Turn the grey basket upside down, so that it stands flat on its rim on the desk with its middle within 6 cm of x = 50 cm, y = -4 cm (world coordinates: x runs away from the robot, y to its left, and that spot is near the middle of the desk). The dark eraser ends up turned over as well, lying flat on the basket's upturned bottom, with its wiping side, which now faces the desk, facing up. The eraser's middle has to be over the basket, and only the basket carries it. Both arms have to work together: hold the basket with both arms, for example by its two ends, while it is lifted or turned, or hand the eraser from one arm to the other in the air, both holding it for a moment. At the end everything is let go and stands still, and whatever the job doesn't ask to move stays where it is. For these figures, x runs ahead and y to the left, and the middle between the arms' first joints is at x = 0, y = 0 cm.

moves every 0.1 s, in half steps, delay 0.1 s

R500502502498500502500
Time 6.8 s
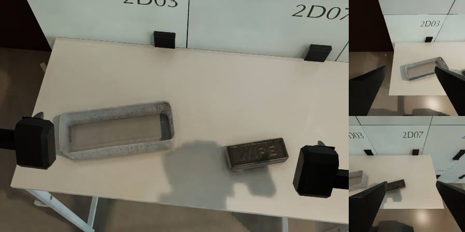C564 R563618297507566575600500491087 L440617311508563577599501488086

R497506510495502508500
R493514520491506517500
R490522529486512523500
R486532537480514531500
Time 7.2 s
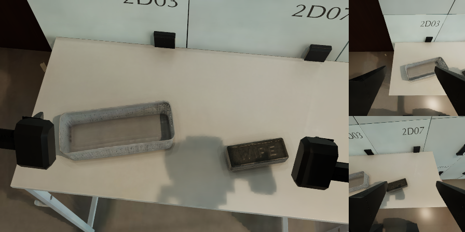C564 R562622301503573569598511485087 L440617311508563577599501488086

R485538543474518536500
R483546547471522540500
R479556548467528542500
R479564548463532545500
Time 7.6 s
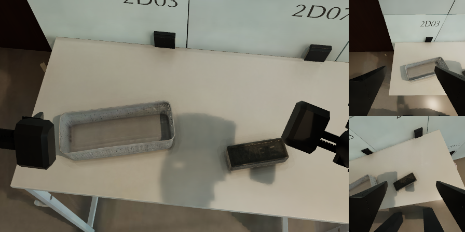C564 R559632310492585551588531463087 L440617311508563577599501488086

R477572548459536543500
R477580544457538541500
R477582540457542539500
R476584534454544537500
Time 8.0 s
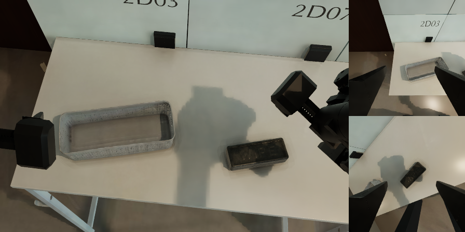C564 R555646318481593531567535434087 L440617311508563577599501488086

R476584528454544531500
R477582520456542527500
R479578513457540523500
R483570509459536519500
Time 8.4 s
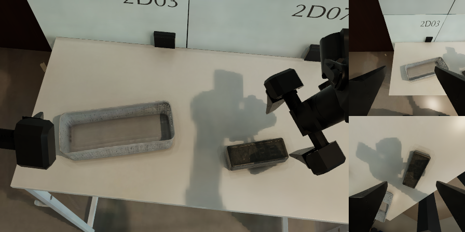C564 R551663321470595508537519409087 L440617311508563577599501488086

R484560507465532514500
R486550503473526512500
R490536503480520507500
R494522500486512505500
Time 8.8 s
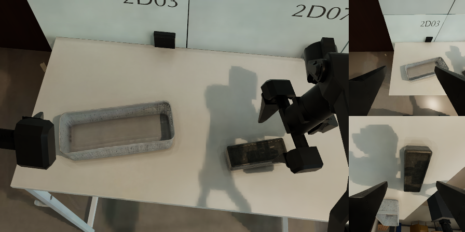C564 R548674322463593495518501402087 L440617311508563577599501488086

R496506500494504502500
hold
hold
hold
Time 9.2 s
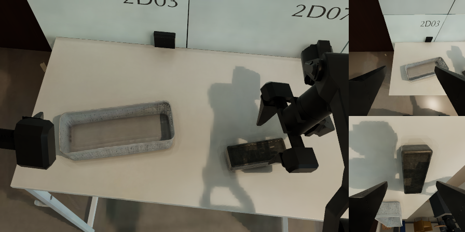C564 R548675322462592493516499401087 L440617311508563577599501488086

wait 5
R500506498500500500484
R498508496500500502484
R498516494
R497518492500500504506
R498516494
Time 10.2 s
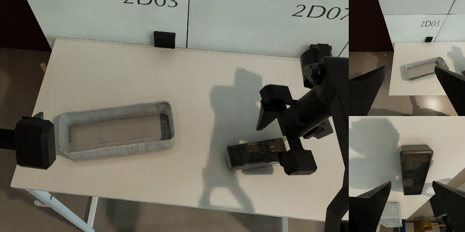C564 R547678321461592493516499401068 L440617311508563577599501488086

R498514496498498504500
R496512496
R498514494
R498510496
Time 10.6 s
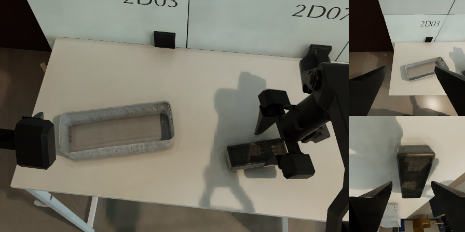C564 R547680319459591492517499401069 L440617311508563577599501488086

R498508498
R496508498
R496510498
R496510500
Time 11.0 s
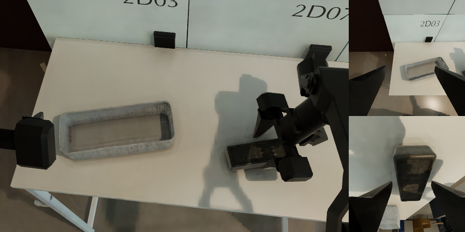C564 R546682319459591492517499401069 L440617311508563577599501488086

R496508500500502502500
R496508498
R496510498
R496508498
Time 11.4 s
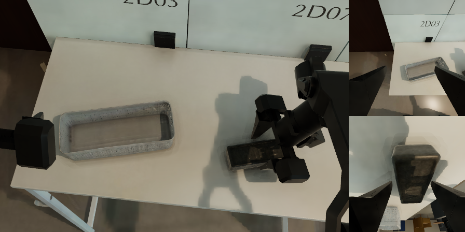C564 R545684319458591492516499401069 L440617311508563577599501488086

R496508498
R496508498
R498506500
R498506500
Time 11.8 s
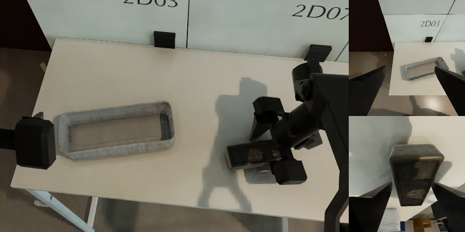C564 R545685319458591492516499401069 L440617311508563577599501488086

R498508500
R496508498
R498504498
hold
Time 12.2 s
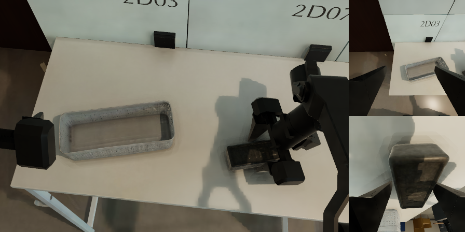C564 R544686319458591492516499401069 L440617311508563577599501488086

hold
hold
R500500500500500500460
R500500500500500500460
R500500500500500500460
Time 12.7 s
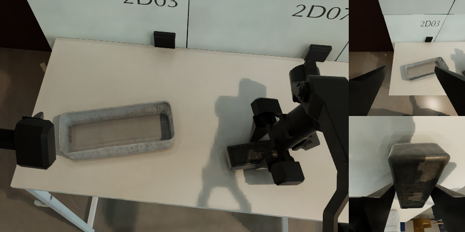C564 R544686319458591492516499401046 L440617311508563577599501488086

R500500500500498500460
R500500500500500500460
R498500500500500500460
R500498498
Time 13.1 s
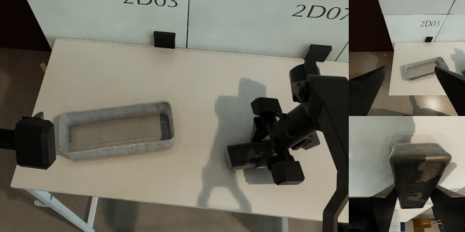C564 R544686319458591492516499401045 L440617311508563577599501488086

R500492498
R500486498
R502480498
R504478496
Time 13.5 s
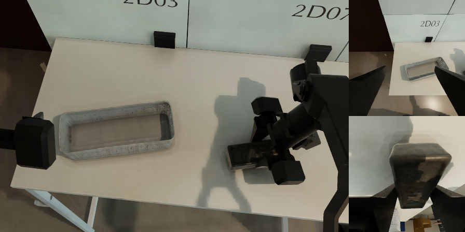C564 R544684319458591492516499401045 L440617311508563577599501488086

R507484491
R511490485
R517496481
R515500479
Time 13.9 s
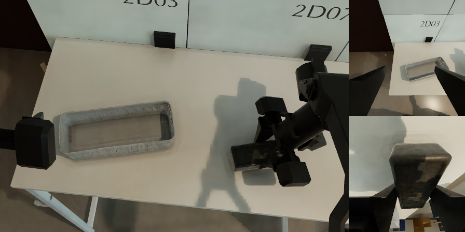C564 R546681316458590492516499401045 L440617311508563577599501488086

R515500479
R509500485
R507500487
R509500485
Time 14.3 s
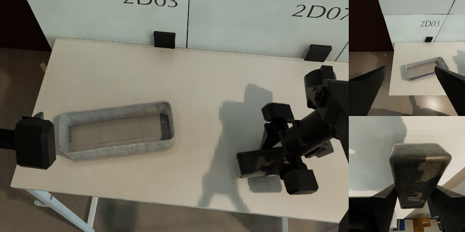C564 R548681312458590492516499401045 L440617311508563577599501488086

R509500485
R509500485
R507498485
R507500485
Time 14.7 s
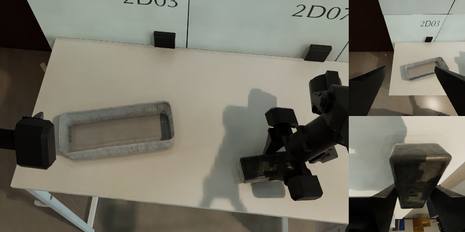C564 R550681310458590492516499401045 L440617311508563577599501488086

R507500489
R505504492
R505504492
R505504490
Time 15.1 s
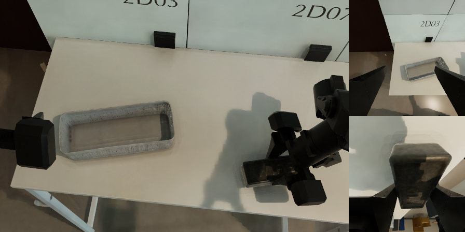C564 R551681307458590492516499401045 L440617311508563577599501488086

R503502492
R502502494
R502504498
R502508498
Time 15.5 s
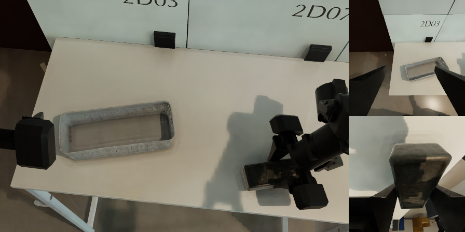C564 R551682306458590492516499401045 L440617311508563577599501488086

R502510498
R502510498
R500506500
R500508500
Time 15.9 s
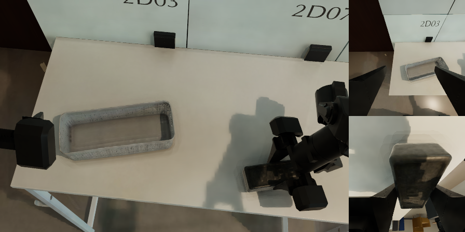C564 R551683306458590493516499401045 L440617311508563577599501488086

R500510498
R500510498
R500506500
R500504500
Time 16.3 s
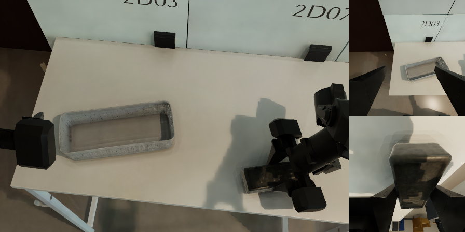C564 R551685306458590493516499401045 L440617311508563577599501488086

R502504500
hold
hold
hold
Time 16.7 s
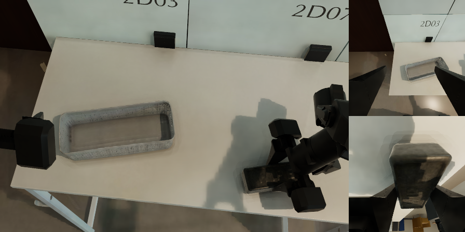C564 R551685306458590492516499401045 L440617311508563577599501488086

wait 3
R500500500500500500536
R500500500500500500536
R500494500500500500534
R502488500500500500513
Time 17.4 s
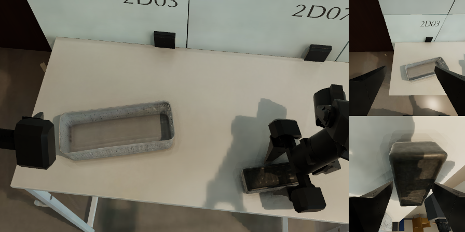C564 R552685306458590493516499401082 L440617311508563577599501488086

R502480502
R502474502
R500472500
R502472500
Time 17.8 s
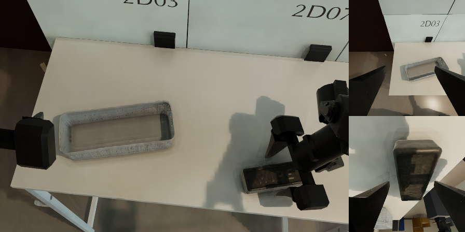C564 R552680306458590493516499401079 L440617311508563577599501488086

R502474500
R502474502
R502472500
R502472500
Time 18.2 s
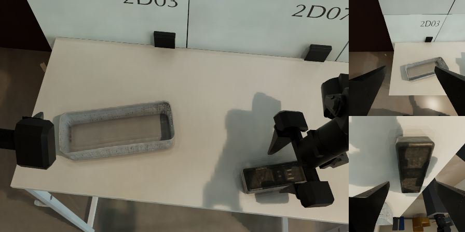C564 R552675306458590493516499401079 L440617311508563577599501488086

R502474500
R500476500
R502480502
R500484500
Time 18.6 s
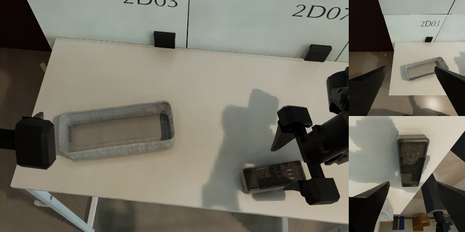C564 R553671307458590493516499401079 L440617311508563577599501488086

R500494500
hold
hold
hold
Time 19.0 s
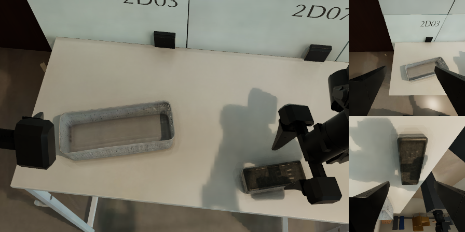C564 R553670306458590493516499401079 L440617311508563577599501488086

L501512508496500498500
L498546526488502495500
L495588544475504488500
L490626555465506480500
L486648553460506475500
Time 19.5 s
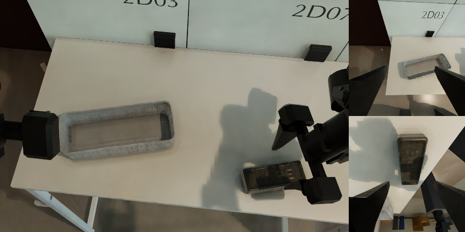C564 R553670306458590493516499401079 L439632319515573566599492487086

L481652541462502469500
L480638525466500468500
L483612513472498474500
L488570505485500483500
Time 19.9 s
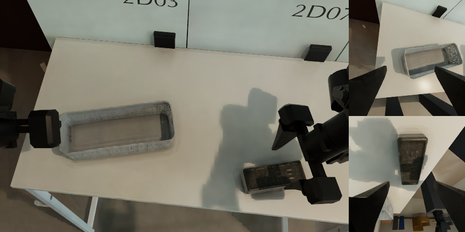C564 R553670306458590493516499401079 L435662324532582546594467492086

L496528502495500492500
hold
hold
hold
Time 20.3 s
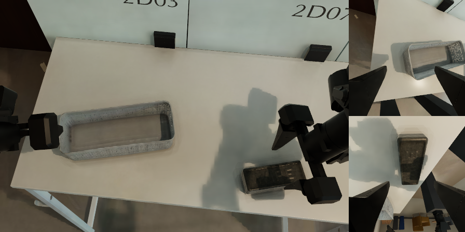C564 R553670306458590493516499401079 L435664324534582545593465492086

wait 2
R498500502502498500500
R493500509508490499500
R483502517516478497500
R470502528524466496500
R462502537532456496500
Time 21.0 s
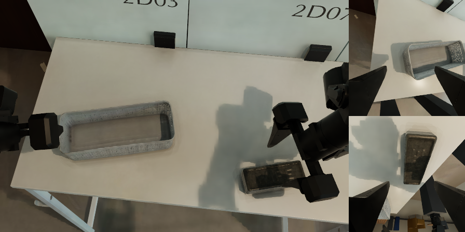C564 R550671309460591496529509405079 L435664324534582546593465492086

R455500541536448496500
R449500544540442495500
R439498546544436493500
R433494549547434491500
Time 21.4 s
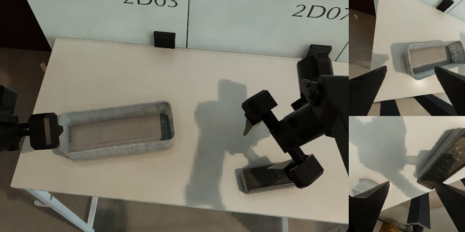C564 R539671318461592505563531429079 L435664324534582546593465492086

R427490547549432491500
R423490545549432489500
R421484542549434489500
R422482537547436489500
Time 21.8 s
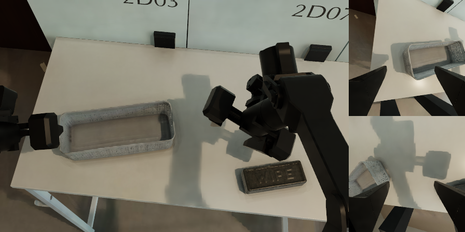C564 R524669327460590518588543479079 L435664324534582546593465492086

R424482531543442489500
R430484525541448489500
R437484520535456490500
R449486516530462492500
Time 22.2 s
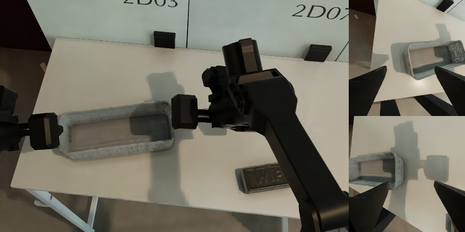C564 R510666332457586527589537525079 L435664324534582546593465492086

R463488511522472495500
R476494506514484497500
R490498503506494498500
hold
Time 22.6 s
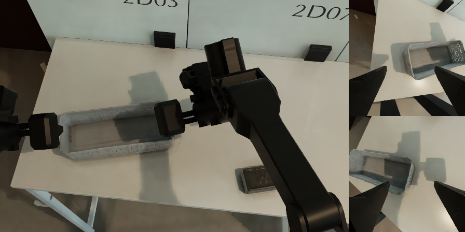C564 R504665334455584530586532540079 L435664324534582546593465492086

hold
hold
hold
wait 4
R498504500498500500460 L500506500498500500460
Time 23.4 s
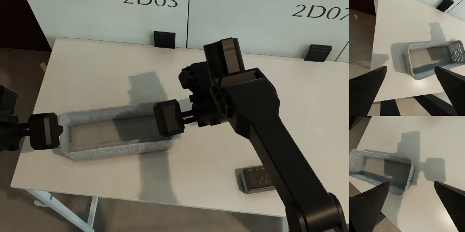C564 R504664334455584530586532540079 L435664324534582546593465492086

R500508502496502500460 L500510502496500500460
R498516504492502499460 L500518506492500499460
R496522504490502499460 L500526506490502499460
R496526504490500499479 L500530506490502499472
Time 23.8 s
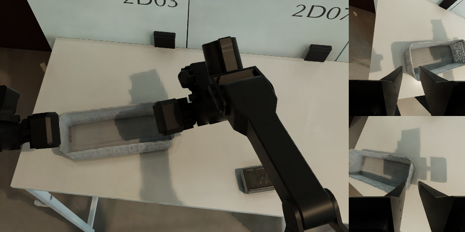C564 R504668334456586526587533538001 L435668325535584541593464494008

R496524506490500499500 L500528506490502499484
R498516504494500498500 L500516504
R498516502494500498500 L502516504494500498500
R496524504492500499500 L502522504492500499500
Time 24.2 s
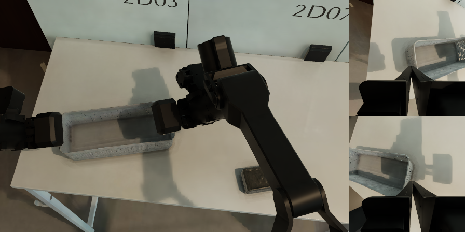C564 R504672335457588522587534536000 L435672326536586536593463495000

R496528506490500499500 L502528506490500499500
R494528504488500499500 L502528506490498499500
R492526503490500499500 L504526504490498499500
R492528501490500499500 L506526504492500499500
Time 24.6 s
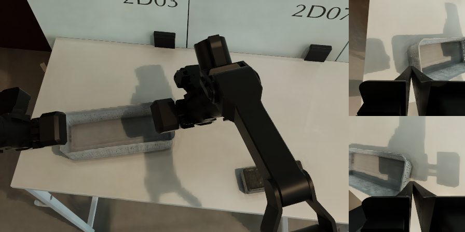C564 R503676336458589516587535534000 L435677327536588531593462498000

R492526499492500501500 L508524503492500499500
R490524499494500500500 L510522503492500499500
R488516499 L512512503
R486510499498500500500 L514508503
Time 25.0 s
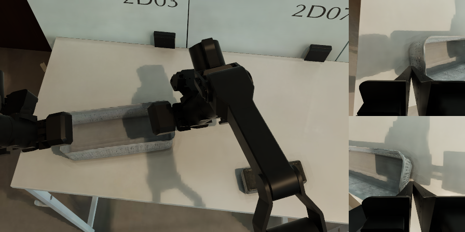C564 R501681335458590512587536532000 L438682327537589526592462499000

R486504497 L512504501
R490500499 L510500501
R490494497504500500500 L508496501506500500500
R492490499510500501500 L506490502512502501500
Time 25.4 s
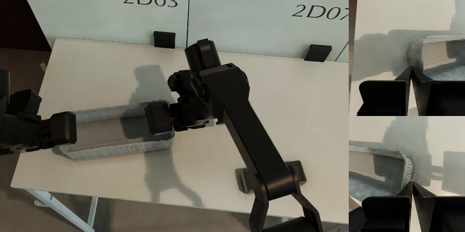C564 R500681336460590513588535532000 L438682327536589528593463500000

R496484498522500504500 L508482503522502502500
R498474500532500506500 L510474505532502504500
R502476502536502506500 L515476509536504504500
R504478504538502505500 L517478515538506503500
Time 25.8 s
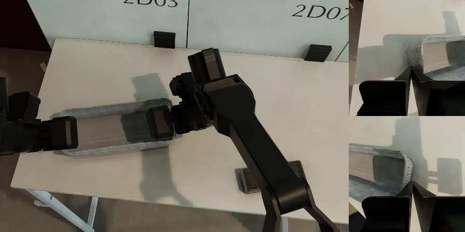C564 R502677336458585531588530537000 L439678328533583544594467492000

R508484505538502505500 L519482519538508503500
R508484505539504507500 L521484519538508503500
R510486505536504506500 L523486520538508501500
R510488505536504504500 L522490523538508501500
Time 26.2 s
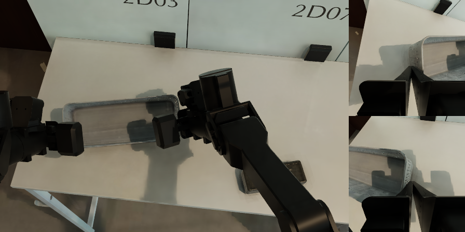C564 R505675338457572554589522541000 L442675332533570563594473481000

R513490507536504504500 L526490522536508502500
R513492509536504504500 L526490522536508502500
R511494507536504504500 L523494520536508502500
R511492507536504504500 L523494520536508502500
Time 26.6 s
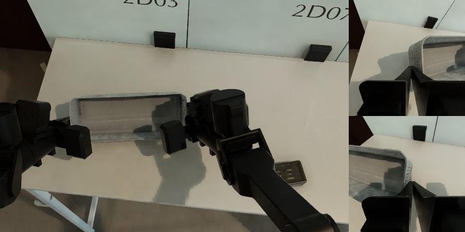C564 R508674340459556572590513541000 L446674337535552578594480471000

R510494505538504501500 L524496522538508501500
R510496505538504501500 L525498520538508501500
R508502503538502501500 L521502517538508501500
R504506504538502501500 L519504515538508499500
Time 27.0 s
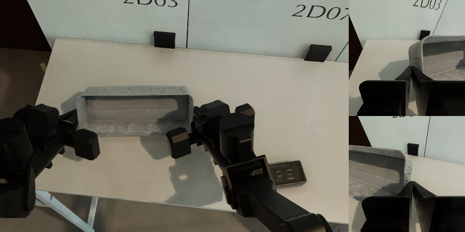C564 R512673342461534586592503540000 L449674342538531587593490463000

R498504502524500500500 L515504507524504500500
R496508500520498499500 L512508503520504501500
R496508500524498500500 L510508503524504500500
R494510498522498500500 L510510503522504499500
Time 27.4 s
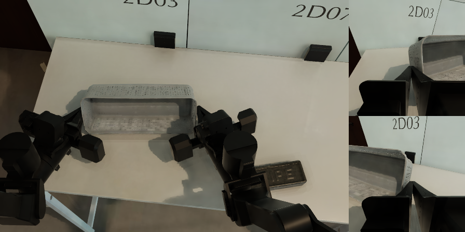C564 R513675343463516591592495539000 L450675343539513591592498461000

R493510492508498499500 L510508497508504499500
R493512490 L510512493
R491514489494498500500 L507514491496502500500
R491512489490498501500 L507510489490502499500
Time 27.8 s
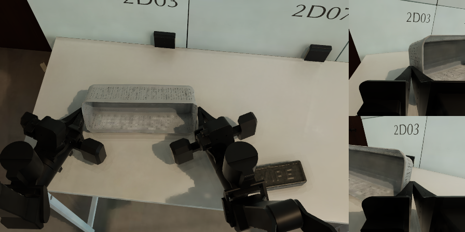C564 R513676342463515592592494538000 L450677343539511591592499460000

R491508487486496501500 L507510487484502499500
R491506487486496501500 L507508487484504501500
R491506489486496499500 L507506489488504501500
R493504490484498501500 L503504492486502501500
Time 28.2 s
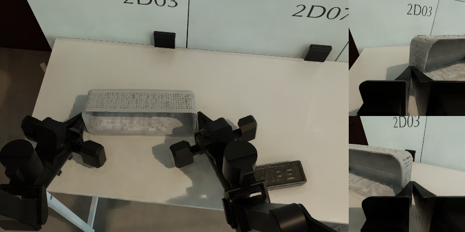C564 R514678340463525589592498539000 L451678341540521589592494461000

R495504490480498501500 L503504492480502499500
R495502492486496501500 L504502494486502499500
R500500496490496501500 L500500498490502499500
R502498498488498501500 L496498498488502501500
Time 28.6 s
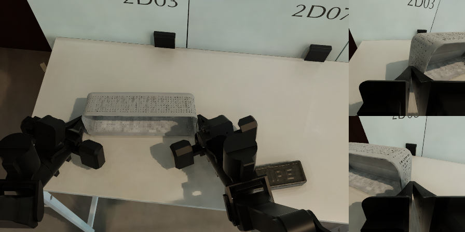C564 R513678338462533587592502540000 L451679339540529587591491461000

R504498498484498501500 L496496500486502501500
R506496500484500501500 L494496500486502499500
R506498500490500501500 L494496500490500501500
R504498500490500501500 L494498500490500501500
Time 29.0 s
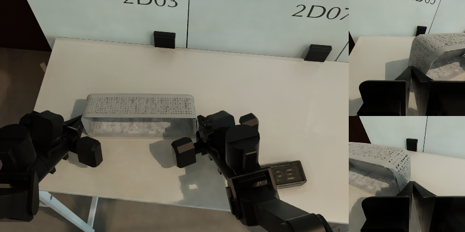C564 R514678338461541582591506540000 L450678339542538583591486461000

R508498499488500501500 L494498500488500501500
R504498500492500501500 L494498502492500501500
hold
hold
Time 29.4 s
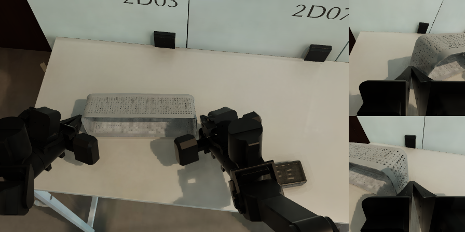C564 R515677338461545580591508540000 L449678339541542581591485462000

hold
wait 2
R502500500492500501500 L500498500494500498500
R500500500486500499500 L502498500486500499500
R498498502474498500500 L500500502474500500500
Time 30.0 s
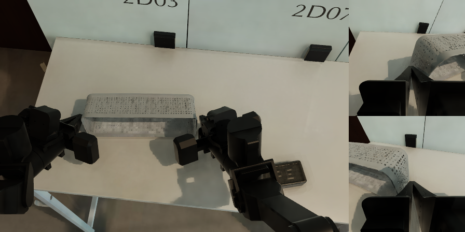C564 R515677338461551577592511539000 L449678339542547578591482462000

R498498504466498500500 L500498504466500500500
R496496502460498501500 L500498502460500501500
R498498502460500501500 L500498502460500501500
R498496502460500501500 L500500502460500501500
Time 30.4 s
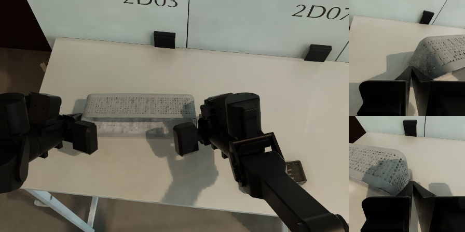C564 R515677339461567563591520536000 L449677340541564565591474468000

R498500502460500501500 L500500502460500501500
R496498502462500501500 L500500502462500501500
R492500501464500500500 L504500500464500500500
R490500501468500500500 L508500499468500500500
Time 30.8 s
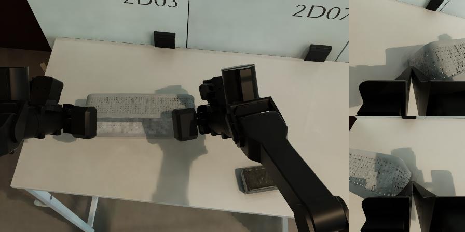C564 R514676339461581543592528529000 L449677340541579546591467475000

R486498501472500502500 L514500499472500500500
R486498499480500501500 L512502499478500501500
R488498499486500501500 L510500499484500501500
R492494501498498500500 L510494499498500500500
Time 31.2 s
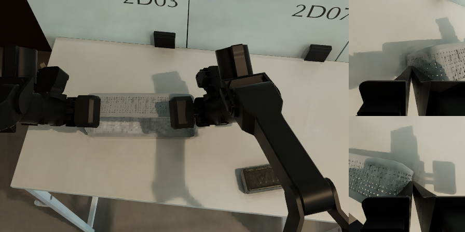C564 R513676340462587531592532523000 L451677340540586533592465482000

R494488498508498501500 L510488499510500499500
R502484500520498501500 L516484501522502499500
R508478501528498500500 L522480504528502498500
R514482503530498500500 L528482504528502498500
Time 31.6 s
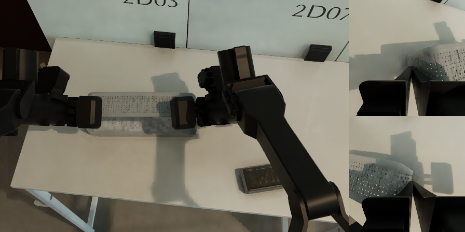C564 R515674340462583541592529526000 L452675341540581543592467477000

R516486501526500500500 L530486504526502498500
R520490503524500500500 L532490504524502498500
R520490503522498500500 L534492506522502499500
R520494503520498501500 L532494506520502499500
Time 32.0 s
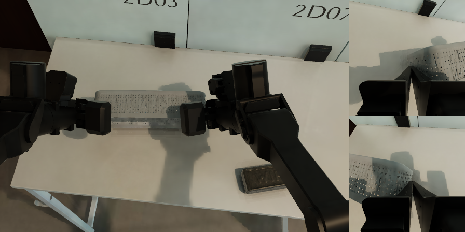C564 R521672341463574556593523530000 L458673342540572557591472471000

R520494503520498501500 L532494506518502499500
R518496503518498501500 L534496504518502499500
R518494503518498501500 L534496506518502499500
R520496503518498501500 L534498504518502499500
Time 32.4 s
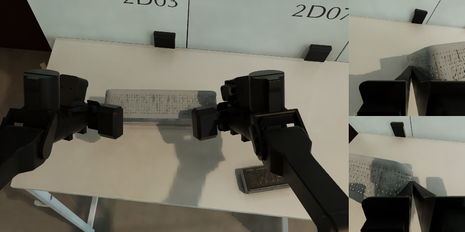C564 R526671342463567565593519532000 L464672344540564566591476467000

R518496503518498501500 L534496504518502499500
R518496503518498501500 L534498504516502499500
R518496503518498501500 L532498506516502499500
R520498505518498501500 L534498506518502499500
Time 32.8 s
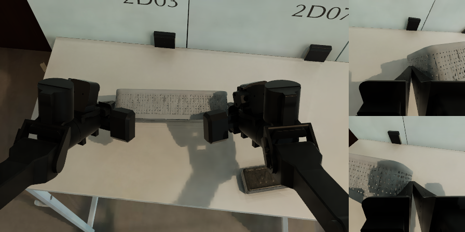C564 R532671343464558573593515534000 L469672345540556573591480464000

R518496503518498501500 L534498506518502499500
R520498503518498499500 L534500504518502499500
R518500503518498499500 L534500504518502499500
R518502503520498501500 L534502504520504499500
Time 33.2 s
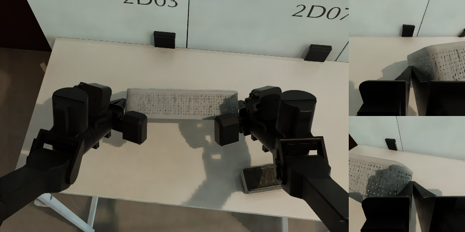C564 R537671344465548580593510535000 L475672347541546579591485462000

R518502503522498500500 L534502504522504499500
R518506505524498500500 L532504504526502498500
R516508503526498498500 L530508504528502498500
R510516501526498498500 L526514502526502498500
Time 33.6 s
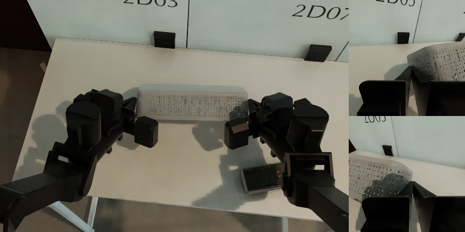C564 R542672345465536586593505536000 L480674348541533585591490459000

R504516500526496498500 L520516501524502498500
R497518492508496501500 L513516491508502499500
R495516484492496501500 L509518483490502501500
R491516481476498502500 L506516478476502502500
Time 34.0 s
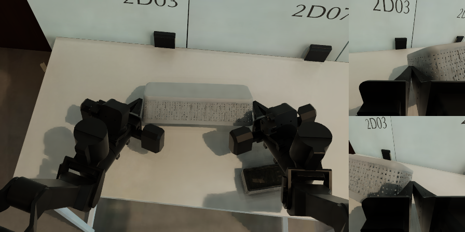C564 R544676343465532588593503536000 L482677346541529586591492459000

R490516477470498502500 L506516476470502500500
R491514479466498502500 L506516476466502500500
R490518477466496502500 L506518476466504500500
R493518480468496502500 L507516480468504500500
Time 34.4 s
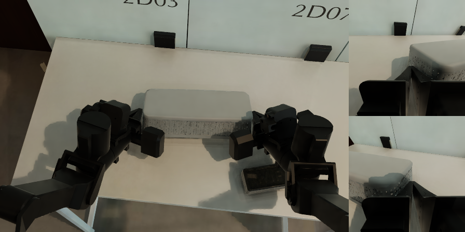C564 R544679339465549580593511535000 L481680342541546579591485461000

R493514484470498502500 L505516482470502500500
R497508490476498502500 L499508488478502500500
R503504492484498501500 L493504492482502499500
R508496495486498501500 L488496497484502499500
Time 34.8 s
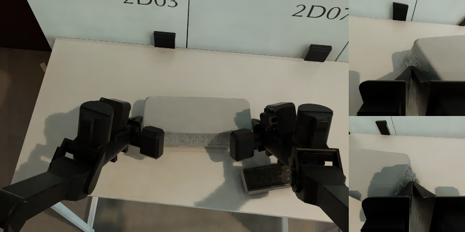C564 R543681337463561570593518533000 L481682340543559569590478463000

R514490499486498501500 L484490499486500499500
R514482501486498501500 L486486499486500501500
R510478499486500501500 L490480501486500501500
R504472498486500501500 L494472500486500501500
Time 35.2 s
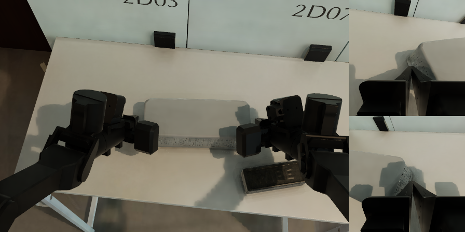C564 R546677337462568562592522532000 L479678340543566562590474465000

R506470500486500499500 L492472501486500501500
R506472500486500499500 L492474499486500501500
R506470500488500501500 L494472498486500501500
R506472500488500501500 L496472498486500499500
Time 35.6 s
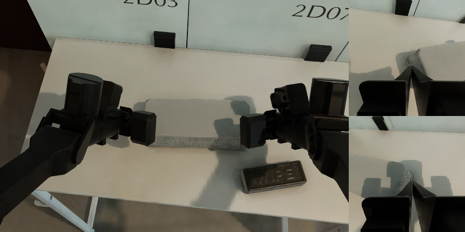C564 R547672337462573556592525530000 L478674340542571556590472468000

R506472500488500501500 L494472500486500499500
R504478500490498501500 L494480500490498501500
R504486500492500501500 L496486498492498501500
R500494500 L498494498
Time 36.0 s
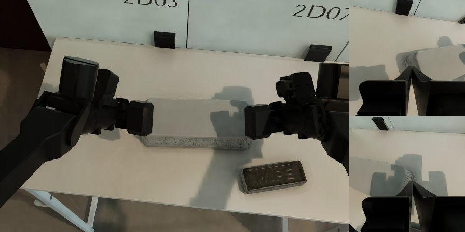C564 R548668337462577551592527528000 L477669340542575551591470470000

hold
hold
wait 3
R500502496496504500500
R499504492490510503500
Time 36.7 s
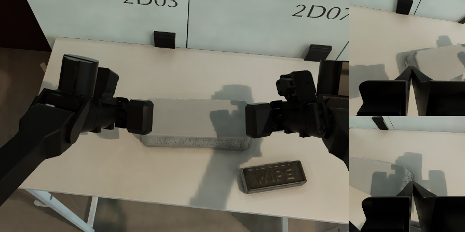C564 R548668336462578550592528526000 L477669340542576550590469471000

R499508490486518505500
R497506488484524505500
R499510484480528505500
R499510480476532506500
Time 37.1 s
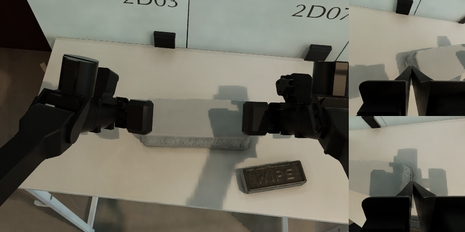C564 R547670333469583546594533506000 L477669340542576550590469471000

R500510478474536506500
R500510474474540504500
R500510470474544504500
R502510468476548502500
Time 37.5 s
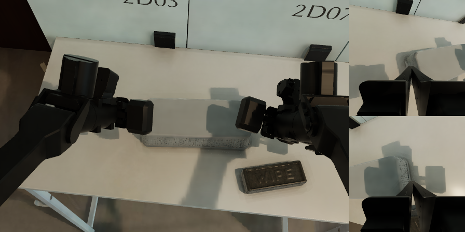C564 R548672328480591537591532473000 L477669340542576550590469471000

R504508468476550500500
R506508466478550498500
R506502464480550497500
R508502463482552495500
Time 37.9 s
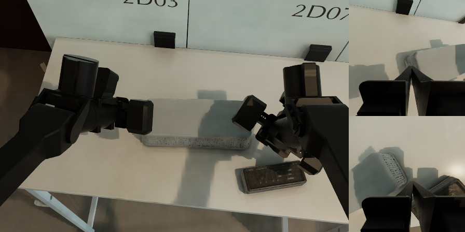C564 R549673321494596527576522439000 L477669340542576550590469471000

R510498463483552493500
R510496465487550491500
R510494465489548489500
R512490467493546488500
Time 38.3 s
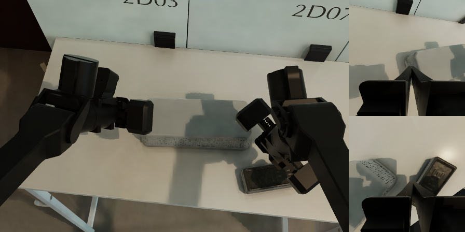C564 R551672314510598518552510415000 L477669340542576550590469471000

R510488469495542488500
R510488471497538488500
R508490473497534488500
R509490479499530488500
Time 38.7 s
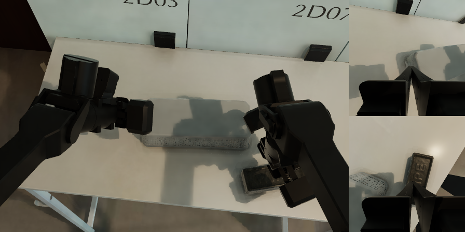C564 R553670308523597511530504405000 L477669340542576550590469471000

R509490483501526490500
R507490485501520492500
R503494490502514494500
R502496494502508496500
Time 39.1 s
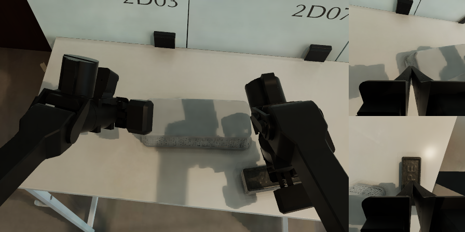C564 R554668306530595509519503402000 L477669340542576550590469471000

hold
hold
hold
hold
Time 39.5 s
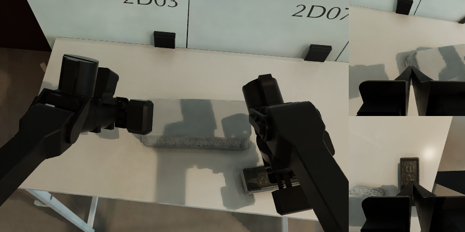C564 R554668305531595509517504402004 L477669340542576550590469471004

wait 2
R502502502500500502540 L502500500500500498540
R502508502498500502540 L506496498500498496540
R502516504498500502540 L510494493499492490540
R502524506498500504540 L511488491499488484540
R504526506496500506522 L513486489497486480536
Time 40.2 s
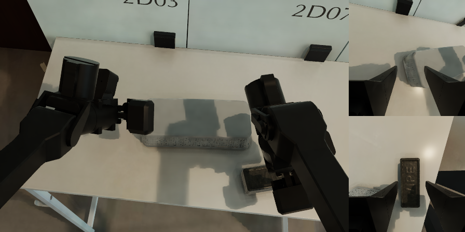C564 R554671306529595508517503401059 L478668338544573552590464475060

R506524506496500504511 L515484491499486480524
R502514504 L510492493499492488500
R500514504498498502500 L510492493499492488500
R502518504 L509490491497490486500
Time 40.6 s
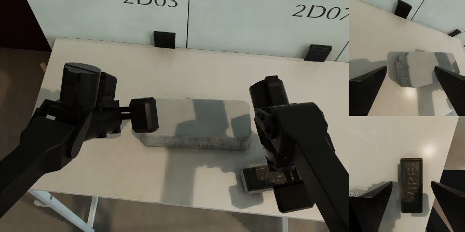C564 R555675307527596506517502401069 L481666337547569555587453483085

R502518504498500504500 L509490491497490484500
R502518502 L510490493497492486500
R502514502 L510492493497492486500
R504514502 L508492493497492486500
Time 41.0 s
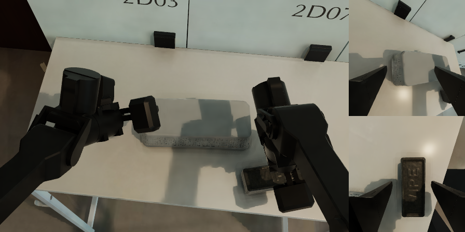C564 R556677308526596506517502401069 L483664335550566556583446490085

R502512502 L508494493499494488500
R502512500 L508494493499496490500
R502512500 L506494496497494490500
R502510500 L508494493497494490500
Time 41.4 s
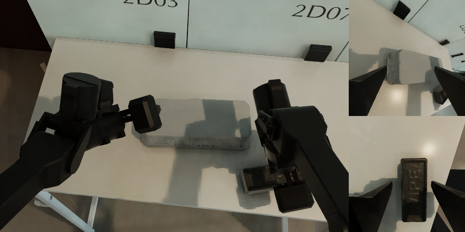C564 R557680308526596506517502401069 L484663334553563558579439495085

R502512500 L506494496497494490500
R502512500 L506494496497496492500
R502510500 L504496496498496494500
R500508500 L506496496499496492500
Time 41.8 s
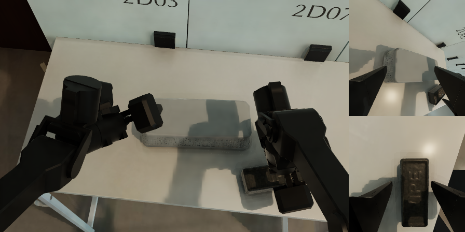C564 R557681308526596506517502401069 L485662333554561558576435498085

R500508500 L506494496499496490500
R502510500 L506494496497496490500
R502510500 L506494496497496490500
R502508500 L504494496497496492500
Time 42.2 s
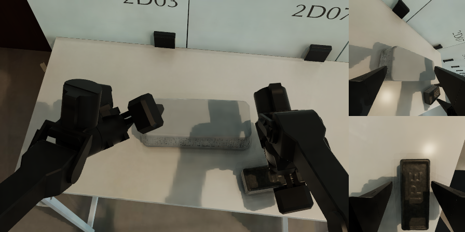C564 R557683308526596506517502401069 L487661332556558559572430502085

R502506500 L504496496497496492500
R500504500 L506496496497496492500
L504498498
hold
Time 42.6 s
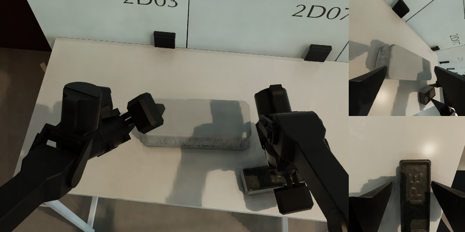C564 R558683308526596506517502401069 L488661332557557560568427504085

hold
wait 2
R502504498
R504508496
R502510496
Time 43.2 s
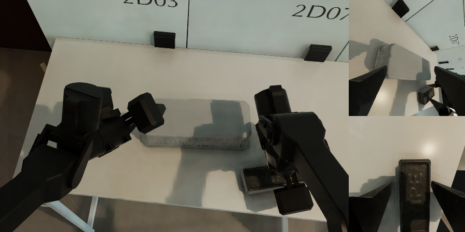C564 R558684307525597506517501401069 L488661332557557560568427504085

R502508498
R502506498
R502504498
hold
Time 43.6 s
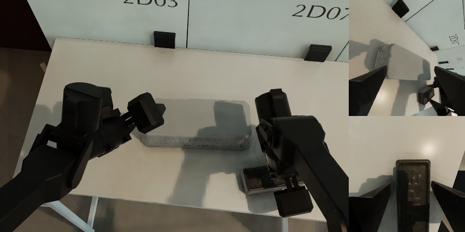C564 R558686307525597506517501401069 L487661332557557560568427504085

hold
hold
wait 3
R498500500500500500460
R500500498500500500460
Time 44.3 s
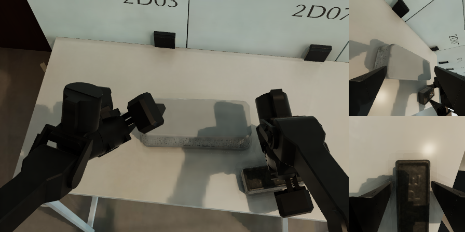C564 R558686307525597506517501401051 L487661332557557560568427504085

R500500500500500500460
R500500500500500500460
R500500500500500500460
R500500500500500500460
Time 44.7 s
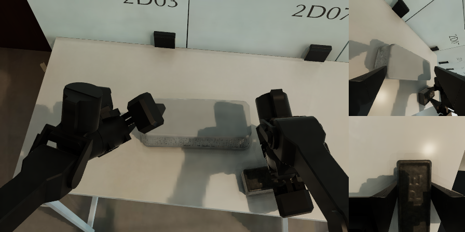C564 R558685307525597506517502401046 L487661332557557560568427504085

R500498500 L502498498500500498500
R500494500 L506498496498498494500
R500486500 L513494491495494486500
R500482500 L519494489493492480500
R498480502498496504490 L523492486493492478500
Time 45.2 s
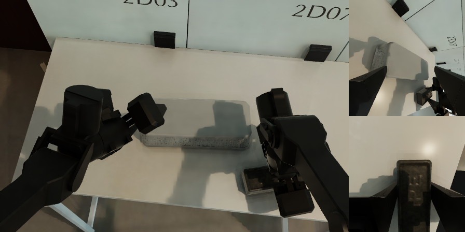C564 R558684307525597506517501401046 L489660330559554560563423509085

R496480502498494506490 L523492486492492476500
R494478502499492510490 L525492484490494477500
R492478505499492512490 L523492484490494477500
R490478505499492514490 L523492484490494477500
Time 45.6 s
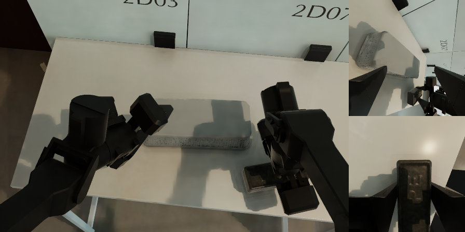C564 R557680307519598505521501402046 L494659328563548561549415517085

R488482505497490514490 L525492484490494477500
R490480505499490514490 L525492484490494477500
R492480505499490512490 L525492482488494475500
R492480505499492512490 L523492482488496475500
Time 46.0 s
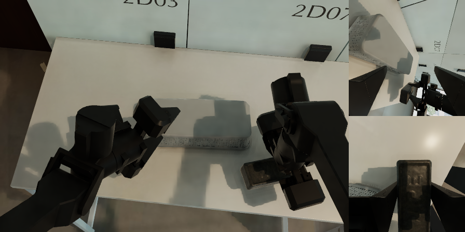C564 R555675308508600505527503404046 L499657324568541561532409526085

R490478505501492512490 L523492482488496477500
R490480505501492512490 L521490485488496477500
R492480505501492512490 L523492484488496477500
R492478505503492512490 L523492484488498475500
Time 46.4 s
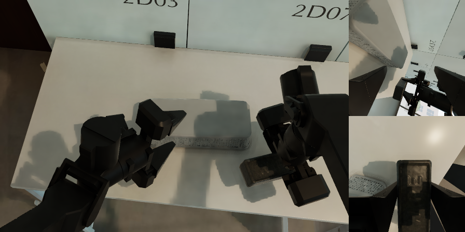C564 R554672309500600505531505405046 L503655321572536560518407533085

R492480503503492512490 L521494485486498477500
R490480503503492512490 L523494482484498477500
R490480505501492512490 L523494482486498477500
R490480505503492512490 L523494482486498475500
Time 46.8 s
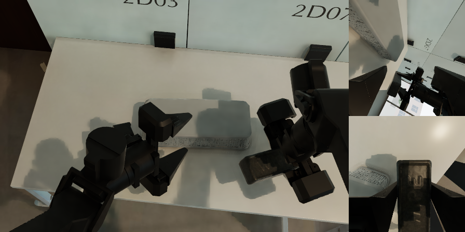C564 R552668310490599506536510407046 L508654318576528558501410543085

R492478505503492510490 L521494485484500475500
R490480505503492510490 L523492482484500475500
R490480505503492510490 L523492482484500477500
R490482505503492512490 L523490482484502477500
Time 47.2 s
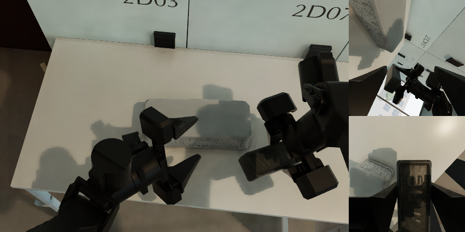C564 R550664311482598508540514409046 L513652314580522556486416552085

R492480505505492512490 L521492483484502477500
R492480505505492510490 L523492482484502475500
R492480503503494510490 L523492480484502475500
R490478505505494510490 L521492483482502475500
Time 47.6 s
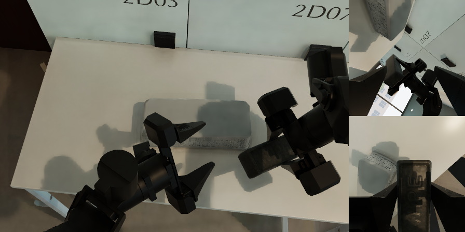C564 R549660312476597509543519412046 L517650311583515554474424560085

R490480503505492510490 L521492483482502477500
R492480505505492510490 L523492482482504477500
R492478503505492510490 L521492483482504475500
R492478505505494510490 L521492483480504475500
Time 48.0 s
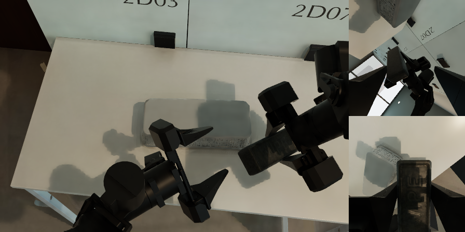C564 R547656313468594511545525415046 L522649308585507552463439570085

R490482505505494510490 L521494483482506477500
R494488502502496506490 L513494489489504485500
R494490502502496506490 L511496489489504487500
R494488502504494506490 L513494487487504485500
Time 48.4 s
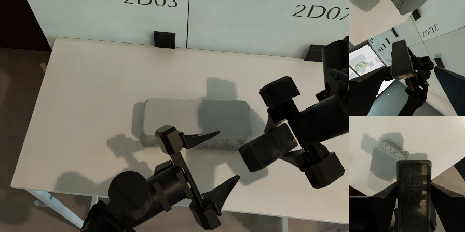C564 R546653313464592512546529416046 L524648306587502550458448575085

R494486502504494506490 L513496487487504485500
R494488500502496506490 L513496491489504485500
R492490501502498506490 L514496493491504487500
R492492501502498504490 L514494493491504489500
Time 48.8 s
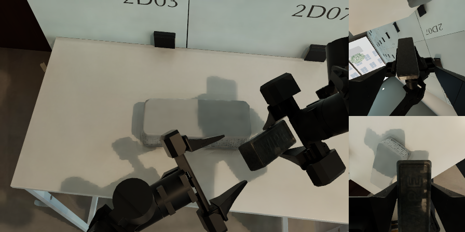C564 R545651314459590513547533418046 L527647303588497547455460580085

R494494500 L508498495491502493500
R494496498 L508498501
R492498497500498502490 L510500503
R490500495 L512498503
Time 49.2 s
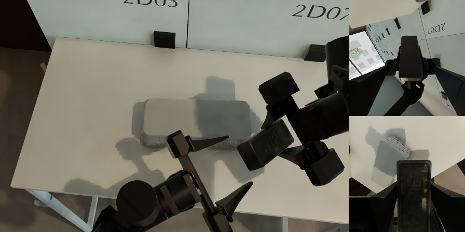C564 R543650313458590513548534419046 L529646303588496547455464581085

R492500497 L510500501498500498500
R492498497 L510500501
R494498496 L504500502
R494500496 L506498502
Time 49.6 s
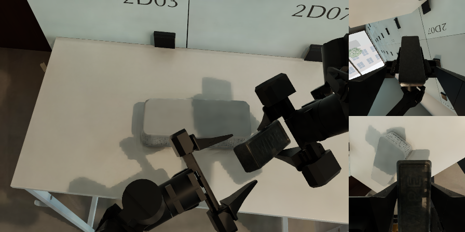C564 R542650313458590513549534419046 L531646304588496547454464581085

R494502496 L506500504
R492502497 L508498503
R492500495 L508500503
R492500495 L510500505
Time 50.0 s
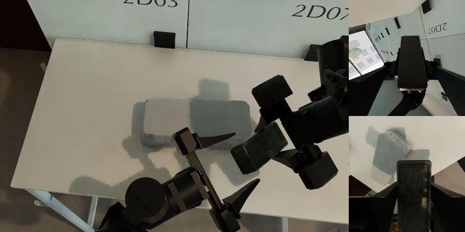C564 R540650312458590513549534419046 L532646305588496547454464581085

R494500496 L508500503
R494500496 L506498504
R494502496 L508498501
R496500498 L506500502
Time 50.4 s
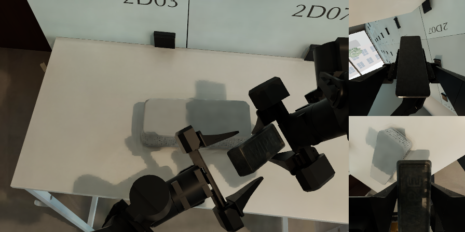C564 R539650311458590513548534419046 L533646305588496547454464581085

hold
hold
hold
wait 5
L500498500500500500460
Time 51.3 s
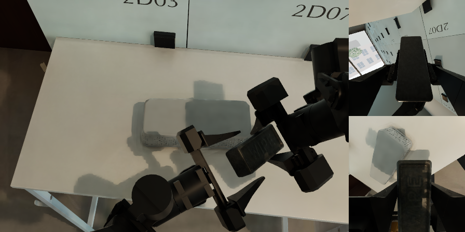C564 R539650311458590513548534419046 L534646305588496547455464582077

L500500500500500500460
L500500500500500500460
L500500500500502500460
L500500500500500500460
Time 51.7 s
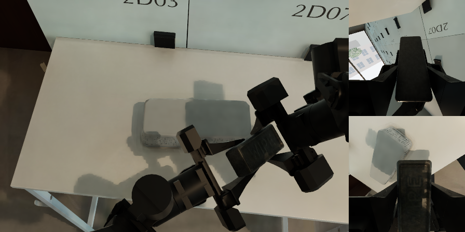C564 R539650311458590513548534419046 L534646305588496547454464582044

L500500502500500500460
L500500500500500500460
hold
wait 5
R502500500502500502536
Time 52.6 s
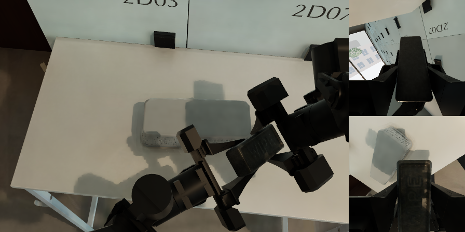C564 R539650311458590513548534419046 L534646305588496547455464582043

R500500498502500502536
R504494498500500500533
R506488500500500500512
R508480497
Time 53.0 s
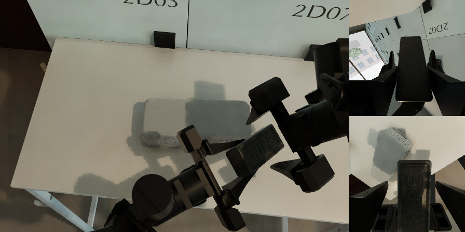C564 R539649311457590513548535419079 L534646305588496547455464582043

R512476497
R512476495 L502502504509500507490
R512476495 L504504506515500513490
R512476495 L505506510523498520490
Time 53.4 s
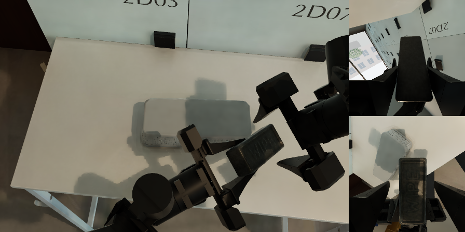C564 R542644310457589513548535420079 L534647306588497547456458580043

R512476495 L505506512526498524490
R508474497 L505508514528498528490
R506474498502502500500 L503506514530500528490
R504472498506504500500 L503506512530500526490
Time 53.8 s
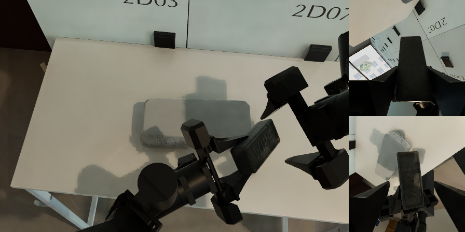C564 R543639310457589514548535420079 L535648308588504547466437570043

R500472498506504502500 L501504512530500526490
R500474500506502502500 L501506514530502526490
R502476502 L499508514530502526490
R500484500504502500500 L497506514530502526490
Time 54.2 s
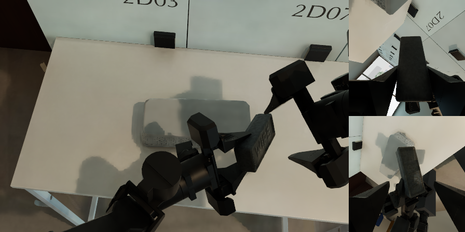C564 R544634310457589518547539420079 L535650311588510546480419556043

R500490500 L497508514528502528490
L495506516528502528490
L495506514530504526490
L493506515530504526490
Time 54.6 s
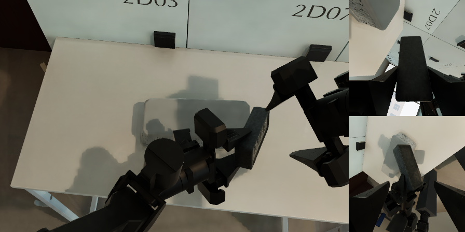C564 R543632310458589519546539421079 L534651314587518547498408539043

L493506515530504526490
L491506517528504526490
L489506517528506526490
L489508517528506528490
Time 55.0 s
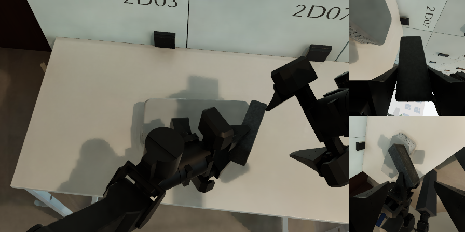C564 R543633310458589519546539421079 L532653317585525547519403517043

L489506517530506528490
L487508517528508526490
L487508515528508526490
L485508515528508526490
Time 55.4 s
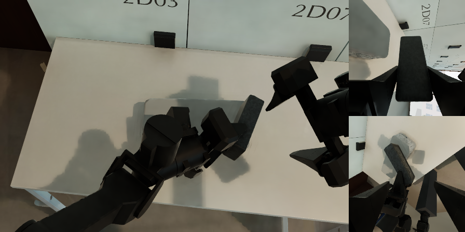C564 R544633310458589519546539420079 L529655320583531547537407497043

L485508515528508528490
L485506517528510528490
L481508519528510526490
L483508515526510526490
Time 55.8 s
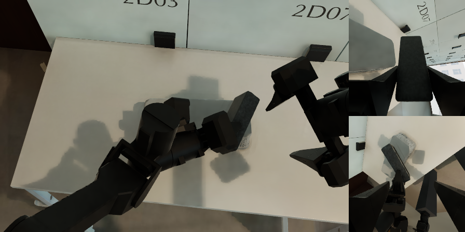C564 R544633310458589519546539420079 L526656324580537547552418476043

L481510515526512528490
L481508517526512528490
L481508515526512526490
L479508515526514526490
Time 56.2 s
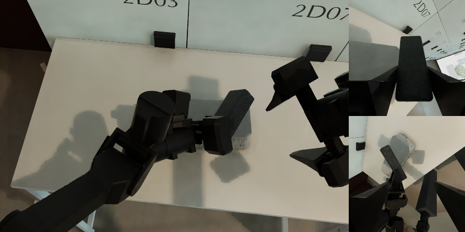C564 R544633310458589519546539420079 L522657326578542547561432460043

L479510515526514526490
L479510515526514528490
L479512515524516528490
L479510515524516526490
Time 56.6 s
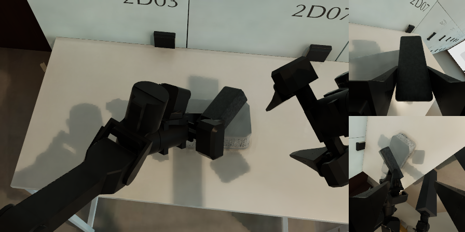C564 R544633310458589519546539420079 L518659329574549546566452442043

L479510513524518526490
L479510513522516527490
L481508511522516525490
L486508507515512517490
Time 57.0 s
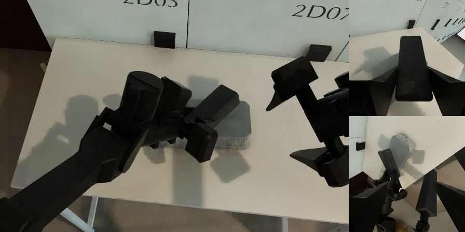C564 R544633310458589519546539420079 L514661332571554544565474428043

L489506509513510513490
L489506509513512515490
L487506509513514517490
L490504505509508511490
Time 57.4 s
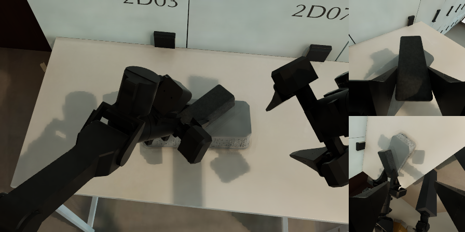C564 R544633310458589519546539420079 L511662333569558543559488420043

L492506503507506508490
L492508505507508508490
L492508505509508509490
L490506505509508509490
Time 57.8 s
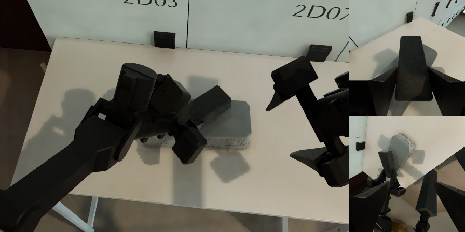C564 R544633310458589519546539420079 L510664334568559543556495417043

L494504502504504506490
L498506500502502504490
L500506500
L500510500502502502490
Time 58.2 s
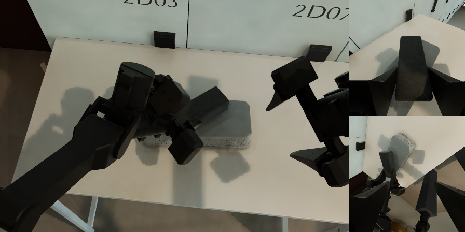C564 R544633310458589519546539420079 L509665334568560542554498416043

L498510502
L498512502502502502490
L498506500
L500506500
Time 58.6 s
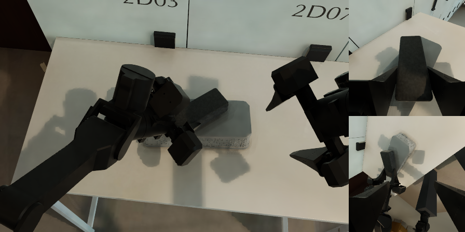C564 R544633310458589519546539421079 L509667335568560542554499416043

L500508500
L500508500
L500510498
L500508500
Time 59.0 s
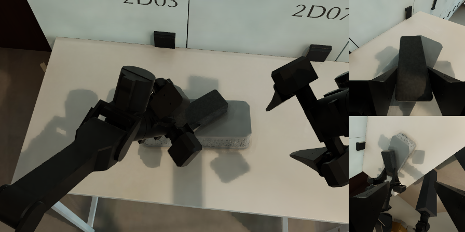C564 R544633310458589519546539421079 L509668335568560543554499416043

L500506500
L500504500
hold
hold
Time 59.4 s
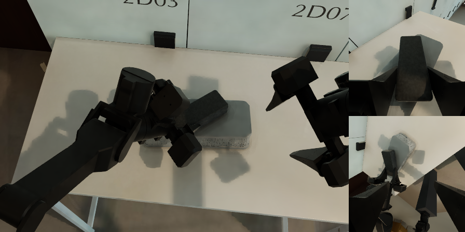C564 R544633310458589519546539420079 L509668335568560543553500416043

hold
L498504498
hold
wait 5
L500500500500500502537
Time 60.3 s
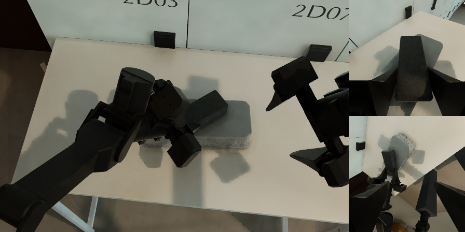C564 R544633310458589519546539420079 L509668335568560543553500415044

L500500500500500502537
L500490500500500500534
L500478500500500498513
L498472500
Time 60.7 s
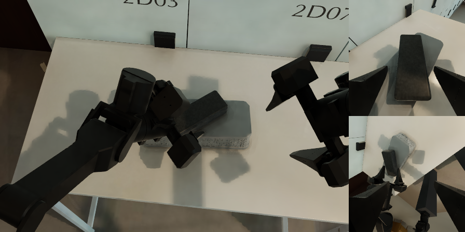C564 R544633310458589519546539420079 L509668334568561542553499415079

L498468498
L498466498
L498466498
L496468500
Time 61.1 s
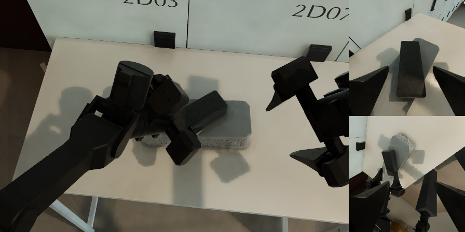C564 R544633310458589519546539420079 L508661334567561542553499415079

L496470498
L496468498
L496470498
L498474500
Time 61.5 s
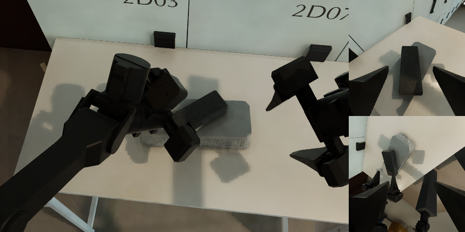C564 R544633310458589519546539420079 L508657334567561542554499416079

L500482498
L500490500
L500494500
L500496500
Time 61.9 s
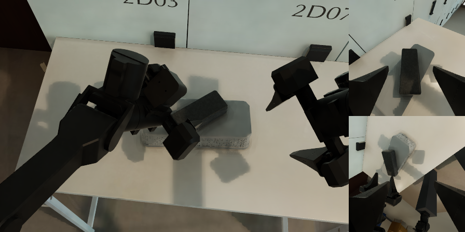C564 R544633310458589519546539420079 L507655333568561542554499416079

hold
L500496502
L500496502
hold
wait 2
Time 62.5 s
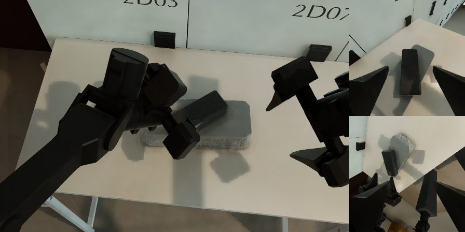C564 R544633310458589519546539420079 L507654334568560542554499416079

hold
hold
hold
hold
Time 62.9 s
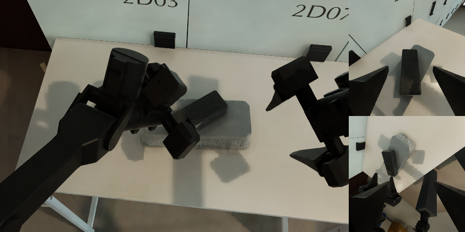C564 R544633310458589519546539420079 L507654334568560542554499416079

hold
hold
hold
hold
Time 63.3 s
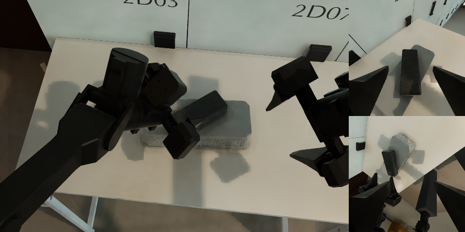C564 R544633310458589519546539420079 L507654334568560542554499416079

hold
hold
hold
hold
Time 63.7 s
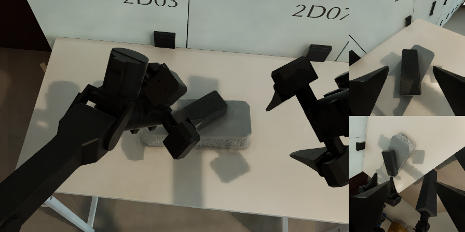C564 R544633310458589519546539420079 L507654334568560542554499416079

done
